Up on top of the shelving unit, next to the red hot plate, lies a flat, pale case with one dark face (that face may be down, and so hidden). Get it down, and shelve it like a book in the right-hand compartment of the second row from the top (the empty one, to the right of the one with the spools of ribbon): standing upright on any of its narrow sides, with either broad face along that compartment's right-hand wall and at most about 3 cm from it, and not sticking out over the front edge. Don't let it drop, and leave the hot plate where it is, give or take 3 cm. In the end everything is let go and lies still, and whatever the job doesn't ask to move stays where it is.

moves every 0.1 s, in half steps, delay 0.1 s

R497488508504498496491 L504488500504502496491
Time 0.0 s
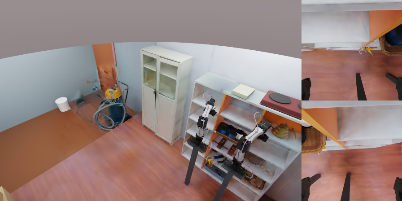C535 R778815531533589531569500427090 L682816627531589534572502430090

R493474516507498491491 L510476499505502492491
R487440539517494483482 L524444498513506481482
R478404560526490472486 L536410498520508471487
R469364576538488461479 L552370495529512456480
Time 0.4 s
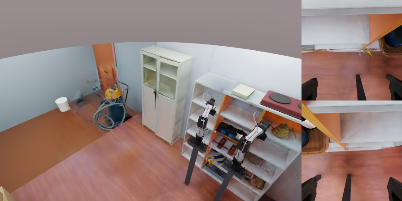C535 R776811537535586537572500431069 L684811628535586537571501430069

R465344582545488457486 L561346488535516448486
R464334585551490456479 L565332484536520443479
R466332584553490458486 L565326482538522441486
R468332584553492460479 L565326482536524441480
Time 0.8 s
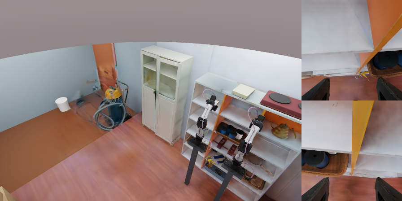C535 R768788551546566560580499440042 L692788627557566548566498425042

R468330584556492462486 L563326482536524441487
R470330586556494464480 L563320482536526441480
R470332586558494464486 L563322484534526442486
R466328584558496466483 L563324486534528442483
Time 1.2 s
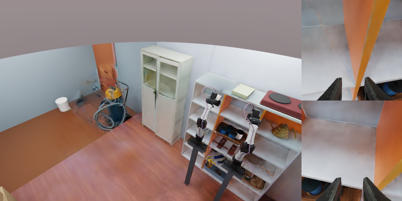C535 R760764566548539578586498448016 L700763625577538551557496418016

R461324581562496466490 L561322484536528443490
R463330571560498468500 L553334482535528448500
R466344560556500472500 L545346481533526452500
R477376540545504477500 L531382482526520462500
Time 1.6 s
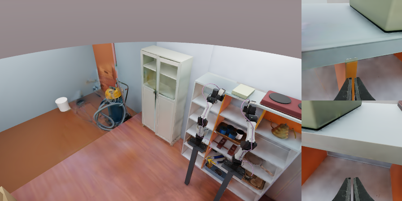C535 R752742580546510588589499454002 L708740625588510546547496412002

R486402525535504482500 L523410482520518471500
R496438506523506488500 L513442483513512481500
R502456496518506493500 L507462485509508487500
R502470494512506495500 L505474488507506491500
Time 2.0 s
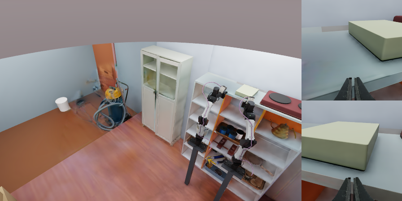C535 R750732584546497589589499454002 L711732624591498542542498409002

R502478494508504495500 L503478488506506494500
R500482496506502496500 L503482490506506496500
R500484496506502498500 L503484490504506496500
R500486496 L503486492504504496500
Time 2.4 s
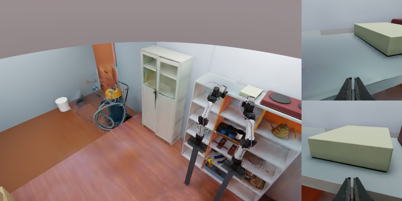C535 R750731584547494588588499453002 L711730624591496541541498409002

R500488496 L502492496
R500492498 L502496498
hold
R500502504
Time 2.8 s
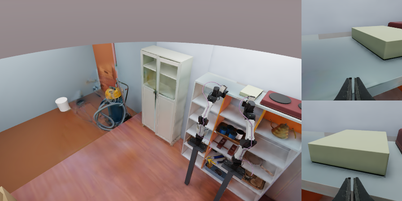C535 R750729583548492587588500452002 L711729623592494540540499408002

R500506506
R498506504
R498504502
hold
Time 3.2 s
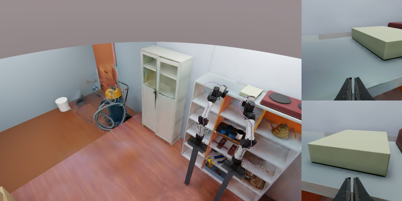C535 R750729584548492588588499452002 L711729623592494539539499408002

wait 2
R508502493 L506498496481502491507
R513500487 L511492489463506480507
R526498476500500498500 L521482481425514459518
R536496468 L528472476396520443515
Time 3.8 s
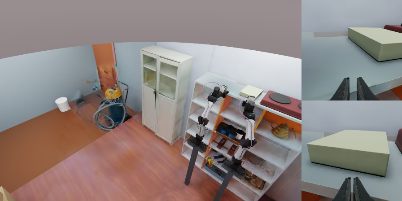C535 R752729583549492587587499451002 L714729620593493536534482408014

R537494459502496498500 L532466474373524434522
R531490458504494498500 L530458470363528429515
R525492460504490498500 L528452472357530429521
R524492464504490500500 L528456476353534432514
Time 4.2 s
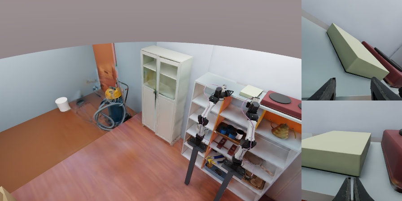C535 R761728576552491585585498448002 L721726614595486528507423436043

R529492486504488500500 L536458494376530442514
R532494506504488500500 L547466513397526453507
R539494540504488502500 L565480544432514468500
R544496565504488502500 L574484559461506481500
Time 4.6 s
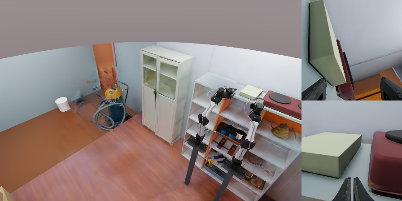C535 R768727574551490585585498448002 L729722613595478524481403487056

R543498575502490502500 L568482560481498487500
R541504569500492502500 L562488554491496493500
R517498549502494502500 L554506534492496501500
R498502534500494504500 L539510511494496502500
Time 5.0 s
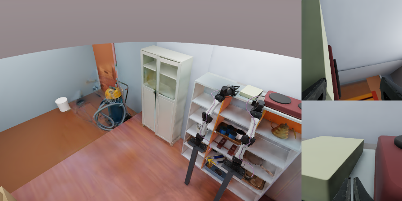C535 R775726586549487586587498450002 L740718620593472523473404492056

R480512533498496504500 L533516488494496504500
R466510536498498504500 L530514472494496506500
R462510535 L533516460496498506500
R453510541496494504500 L539516447499502508500
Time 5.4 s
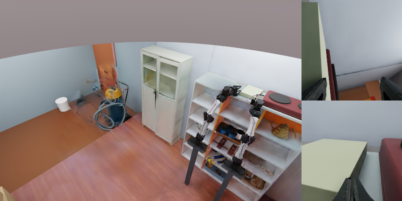C535 R774726588553487584584500446002 L742718620591472530473404493056

R436510532496486502500 L527518430501508508500
R419512521496478502500 L512518413501514508500
R400512505496472500505 L495518396501520508500
R389508489496466500505 L484512381503524508500
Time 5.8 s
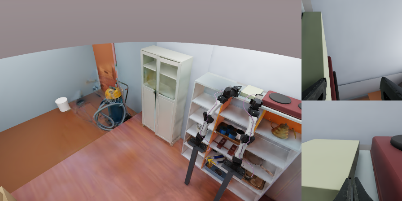C535 R773727586561489578579500439001 L741719617588474540475404492056

R383504486498462498505 L478506375502526506500
R381500488500460498505 L478504377504528504500
R381502492500458498505 L476504381504526504500
R381504496500456498505 L478504385504526504500
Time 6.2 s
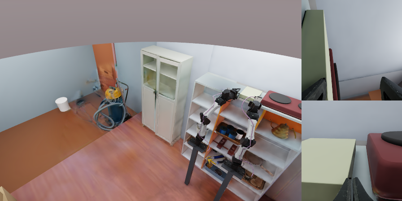C535 R764726575562489578578500438001 L731719606587474542476403491056

R384506498498456498500 L480506387504526504500
R384508498498456498500 L485508391504526504500
R388510505496456498500 L493512398504526506500
R397514513494458498500 L502514406505526508500
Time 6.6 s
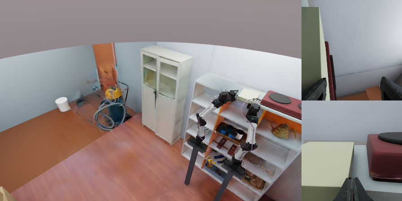C535 R754724565560487579580501440001 L721717594586472542474404491056

R417516522492460499500 L509518429505526508500
R462524505490478499500 L493520480503508510500
R514522469492492501500 L462514527505500508500
R538516443496494502500 L431500549
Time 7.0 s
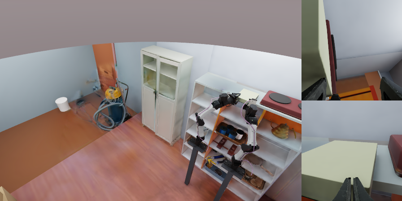C535 R744725567545488588589499454002 L723720585592475530476403494056

R528510432503498512505 L423498551
R496510442507494522505 L436500532502508502500
R462518474517492543515 L463510518500514506500
R464528494524498563514 L479520519499514508500
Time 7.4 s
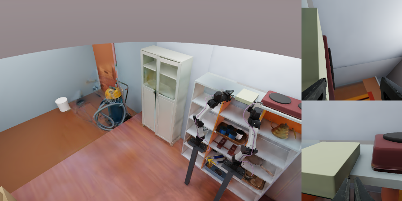C535 R748723555548485587588508453010 L709716596589471535473404490056

R469538518538508590531 L483520517497514508500
R484540527547520609525 L479516515498514506500
R494534530558526620535 L478506501498514504500
R500526534569532626522 L484504493500512502500
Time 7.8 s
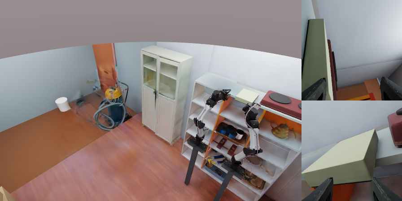C535 R738727559550490586575554462051 L706719603590475535476403493056

R500518532577532627530 L493500484502512502500
R496512524584530625519 L495498486502508500500
R499510514575526605519 L495498490
R506508500564524586509 L494496494
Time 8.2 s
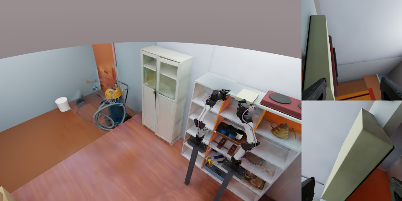C535 R734730570564496577526595483084 L706720601592476530476403494056

R511508491542518555505 L492496495
R509512491520512531500 L492494497
R506518496505506514500 L492494497
R502514498 L496496498
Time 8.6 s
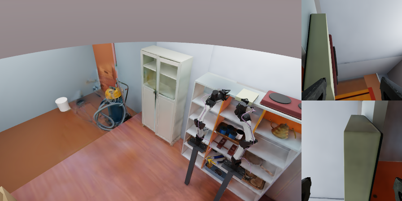C535 R735729568570497571502600501088 L705719601592475530476403494056

R500514502
R500514502494500498500
R500512502494500498500
R500510502
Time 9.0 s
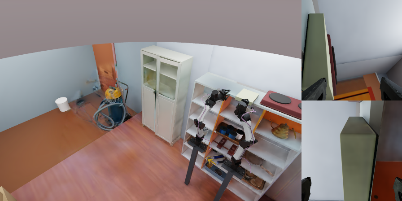C535 R735730569570499571501600501088 L705719601592474530475403494056

R500504498
hold
hold
hold
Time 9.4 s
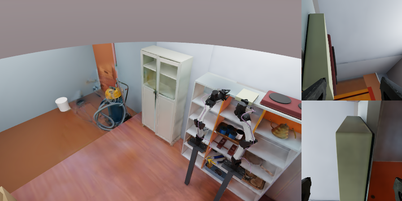C535 R735731569570499571502600499088 L705719601592475530475403494056

hold
R509500507
R517500517
R537500540502500500492
R550500561502498498492
R551500579502494498488
R544498585504490500492
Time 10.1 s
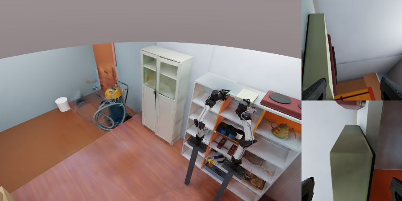C535 R745732574574500567502600497078 L705719601592475530475403494056

R535492576506486500489
R530490564506486500493
R521488547506488500493
R514488535506490500500
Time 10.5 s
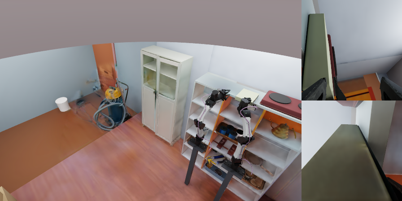C535 R752732583573500568502600498067 L705719601592475530475403493056

R504494526504492500460
R501498518502494500460
R499500514500494500460
R501502514500496498460
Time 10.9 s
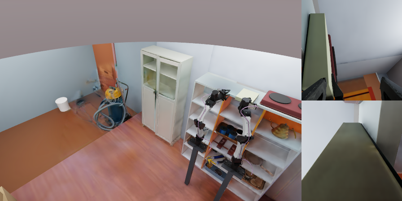C535 R752731585572499570501600500045 L705719601592475530475403493056

R501502514500496498460
R501502514500496498460
R499494512502496496490
R497486510504498494490
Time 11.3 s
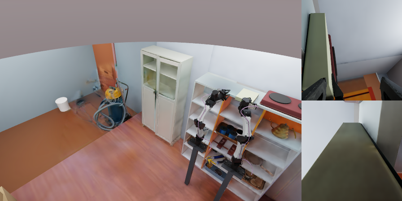C535 R752731585571498570502600501045 L705719601592475530475403493056

R492468505509498489490
R490452501513498485490
R490444499515498483490
R491440493519500483490
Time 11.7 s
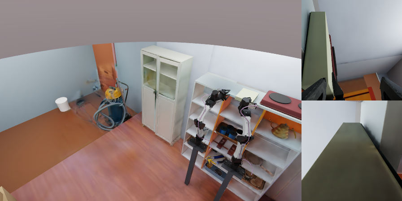C535 R752730586571497570505600500045 L705719601592475530475403493056

R491444491519500487490
R493448486519500491490
R493450478520498495490
R493452478520498495490
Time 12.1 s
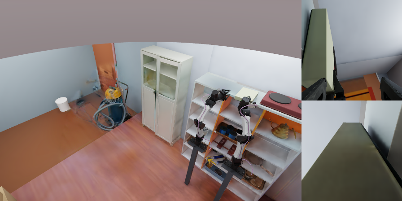C535 R752730588571494570509600499045 L705719601592475530475403493056

R493452478520498497490
R493452478520498497490
R494454476520498497490
R494456476520498499490
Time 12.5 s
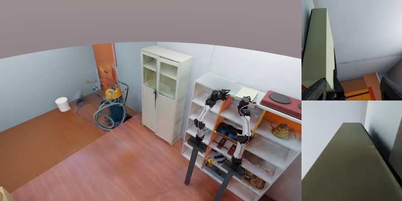C535 R752729588571493571511599499045 L705719601592475530475403493056

R497458478520498501490
R497460478520500503490
R498462476520500503490
R501464478520500503490
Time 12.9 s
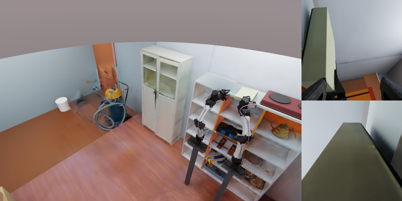C535 R751728588570492571512599499045 L705719601592475530475403493056

R505470482518502503490
R505474482516502503490
R505480484512502503490
R505488486508502503490
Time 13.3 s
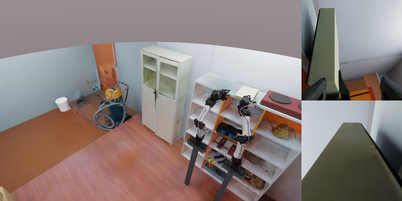C535 R751725587570488571512599505045 L705719601592475530475403493056

R503494490
R504500496
hold
hold
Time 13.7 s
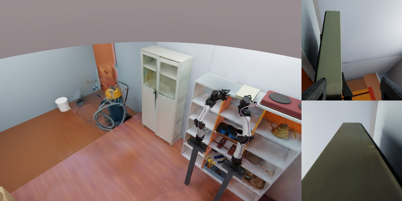C535 R751724586570487570511599508045 L705719601592475530475403493056

hold
R501490490500500496490
R501478480499500490490
R507450449503502480490
R513424419506502470490
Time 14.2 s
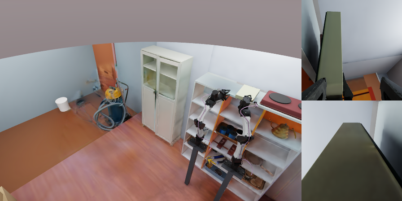C535 R751723584570486570513599507045 L705719601592475530475403493056

R534406375511508457490
R548400346513514449490
R561418332510524443490
R563434335508530441490
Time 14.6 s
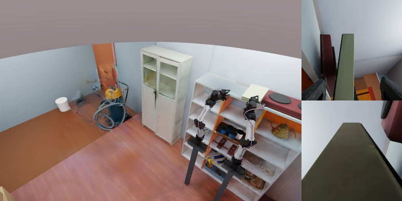C535 R761710559573469560532594510045 L705719601592475530475403493056

R561466358500532442490
R560490382492534444490
R558516410485532449490
R557532426479530455490
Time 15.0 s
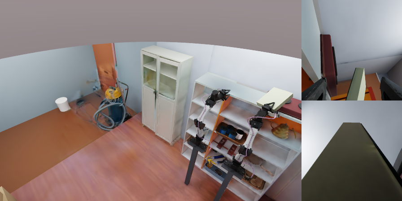C535 R773705523578446532557582500045 L705719601592475530475403493056

R551546430474528464490
R545552423474528468490
R530564410474528474490
R515570401474530476490
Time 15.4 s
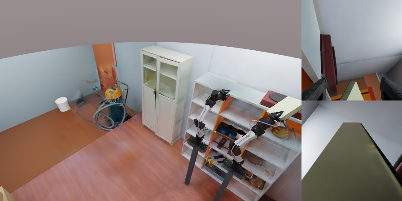C535 R782715503577438518564572474045 L705719601592475530475403493056

R507588401469530484490
R506604405463530492490
R515628419458526505490
R527648426457522517490
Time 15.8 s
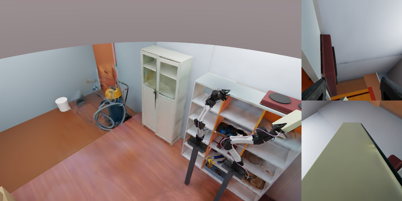C535 R780731483576436510558561447045 L705719601592475530475403493056

R538666435456518527490
R544678437456516533490
R546686441456514535490
R544690443456512535490
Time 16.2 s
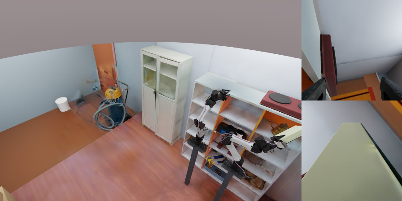C535 R783757474585451518545552428045 L705719601592475530475403493056

R547694447458508533490
R549700449460506533490
R549702459462502531490
R550702465464498528490
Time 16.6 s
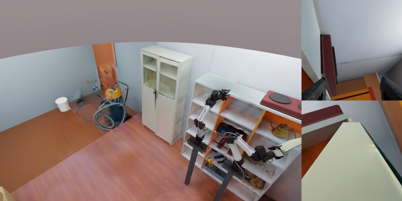C535 R788786470591471530540539417045 L705719601592475530475403493056

R551700477466494524490
R551700485467492520490
R554694496471490516490
R557686512473486514490
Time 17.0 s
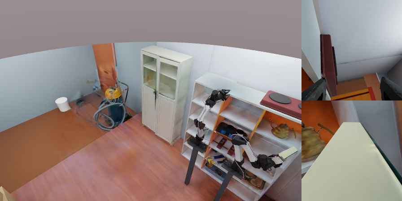C535 R794814470589488543545527415045 L705719601592475530475403493056

R564668526475484510490
R569654536474482506490
R579636543478484503490
R589616546480486501490
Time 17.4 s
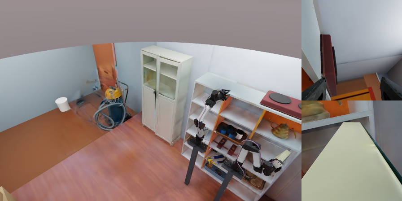C535 R804836478581496558558517420045 L705719601592475530475403493056

R601592543480492497490
R605580539482498497490
R609574537486502499490
R609574539488504503490
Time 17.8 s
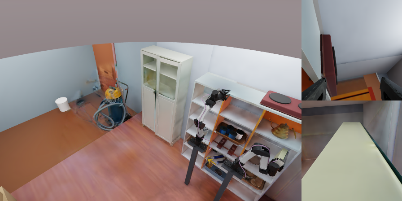C535 R819844488573497568568504427045 L705719601592475530475403493056

R609572543492506507490
R609570547493506509490
R609568549495506512490
R607568549497508514490
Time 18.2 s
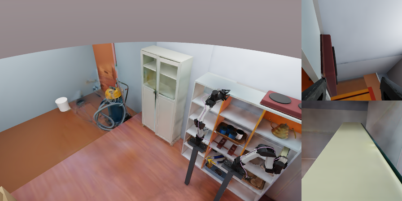C535 R836847498570496571571494430045 L705719601592475530475403493056

R593568542499510518490
R581570537499512520490
R558568522499512520490
R545564511499512520490
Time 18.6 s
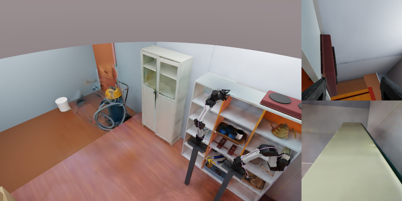C535 R848850507569496572572494431045 L705719601592475530475403493056

R528558498499512518490
R520554493499510516490
R514550493497508514490
R512548495497508514490
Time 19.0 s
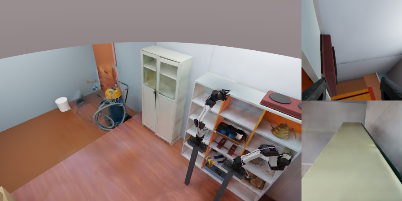C535 R850851507571497570570496429045 L705719601592475530475403493056

R510546495497506514490
R510544495497506512490
R508540497499504512490
R504530500499502508490
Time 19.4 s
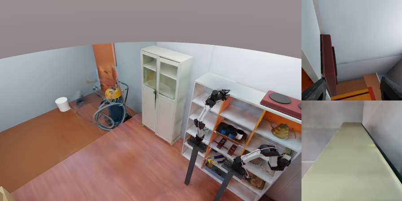C535 R851855506573501569569498427045 L705719601592475530476403493056

R500514502
R498498504
R498492504
R498492504
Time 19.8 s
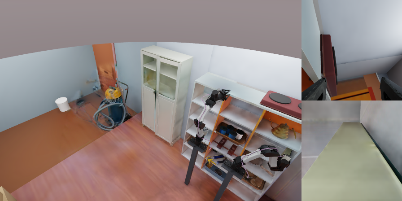C535 R851858506573503568568500427045 L705719601592475530476403493056

R498492502
R498494502
R498494502
R498494500
R498494500
R498494500
R498494500
R504496506
R511496511
R523500520
R534506530
R534522530
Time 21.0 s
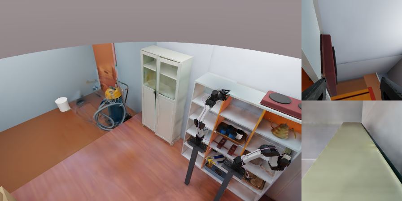C535 R854855509572501570570496428045 L705719601592475530476403493056

R530538522502504506490
R521548509503506508490
R514550497503508508490
R510538493502506506490
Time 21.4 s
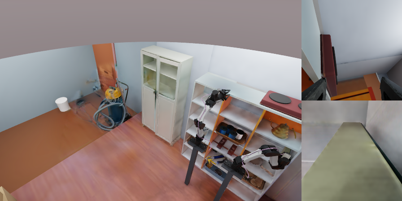C535 R857859513571500570570497429045 L705719601592475530476403493056

R508532495502506506490
R508530495503506508490
R506528496503506508490
R506528498501504510490
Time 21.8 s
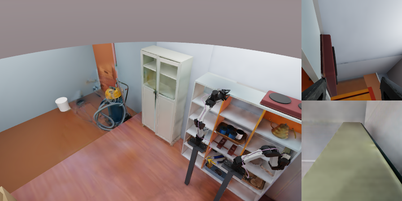C535 R857860513571499570570496429045 L705719601592475530476403493056

R506528498501504510490
R506528498501504510490
R506528498501504510490
R504526498501504510490
R504526498501504510490
R504526498501504510490
R504526498501504510490
R504524498501504510490
R504524498501504510490
R504524498501504510490
R504524498501504510490
R504524498501504508490
R504524498501504508490
R504524500501504510490
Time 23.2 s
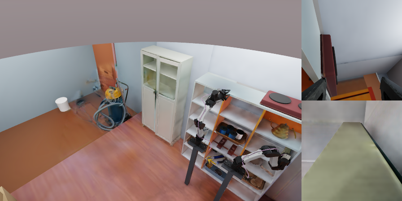C535 R857860513571499570570496429045 L705719601592475530476403493056

R502524500501504510490
R502524500501504512490
R502524502501504512490
R502524502501504512490
R500524502501504512490
R498524504501504512514
R496524506501504512500
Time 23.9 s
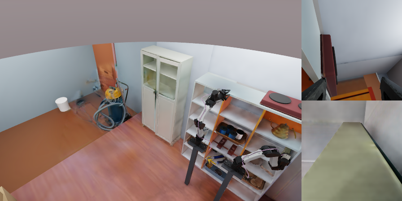C535 R857860513572499570570496428045 L705719601592475530476403493056

R488522501503504514511
R500500500500500500500
R500500500500500500500
hold
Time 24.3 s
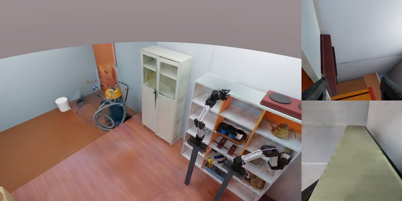C535 R857858515570496571571495430056 L705719601592475530476403493056

R496510496
R495520492499500508500
R495524492499500510500
R495526492499500510500
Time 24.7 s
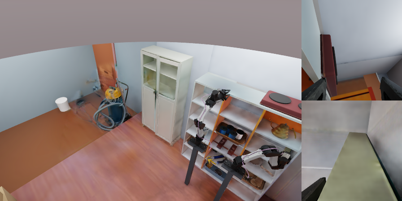C535 R857856515570494571571493430056 L705719601592475530476403493056

R495526492499500510500
R491524491501500512500
R489524491503498514500
R479526479503498518500
R468526470505498520500
R449528451505500522500
R438522438503500520500
R423512429501500518511
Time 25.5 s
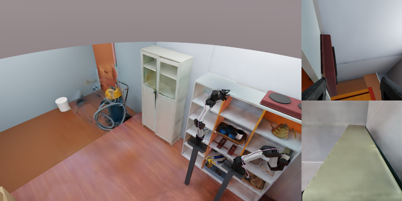C535 R853860508572498569569498428056 L705719601592475530476403493056

R413506426499498516511
R397510423497494516512
R388516419497492516507
R400522439497490516506
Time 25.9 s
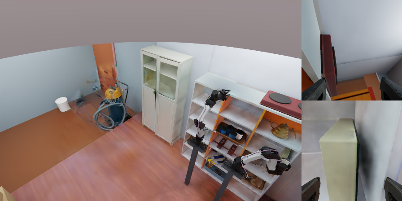C535 R841859492576501565565499424072 L705719601592475530476403493056

R415524462499488518500
R441524494501486516500
R459522517505484516500
R469520522507486516500
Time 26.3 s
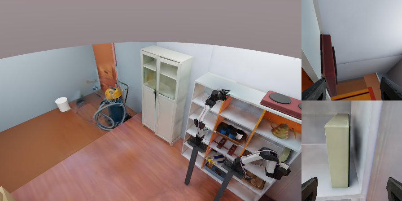C535 R833859484576504565566497425074 L705719601592475530476403493056

R473520518507490516500
R475518516507492516500
R475518516507492514500
R481514513507494512500
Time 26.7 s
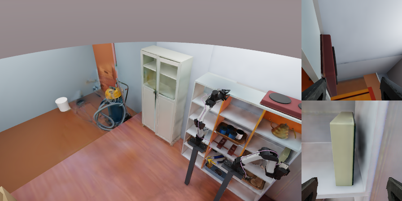C535 R832861486574506567567500426074 L705719601592475530476403493056

R488508507505496508500
R494504504504498506500
hold
hold
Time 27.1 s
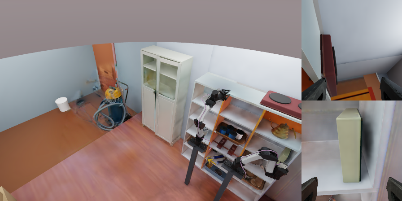C535 R830862487572507569569503428074 L705719601592475530476403493056

hold
hold
hold
hold
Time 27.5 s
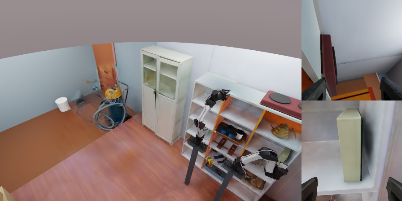C535 R830862487572507569569504428074 L705719601592475530476403493056

hold
hold
hold
hold
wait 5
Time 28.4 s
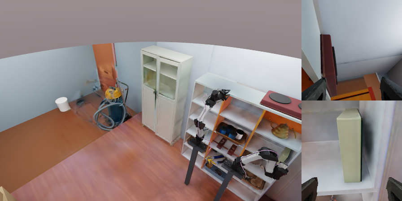C535 R830862487572507569569504428074 L705719601592475530476403493056

done
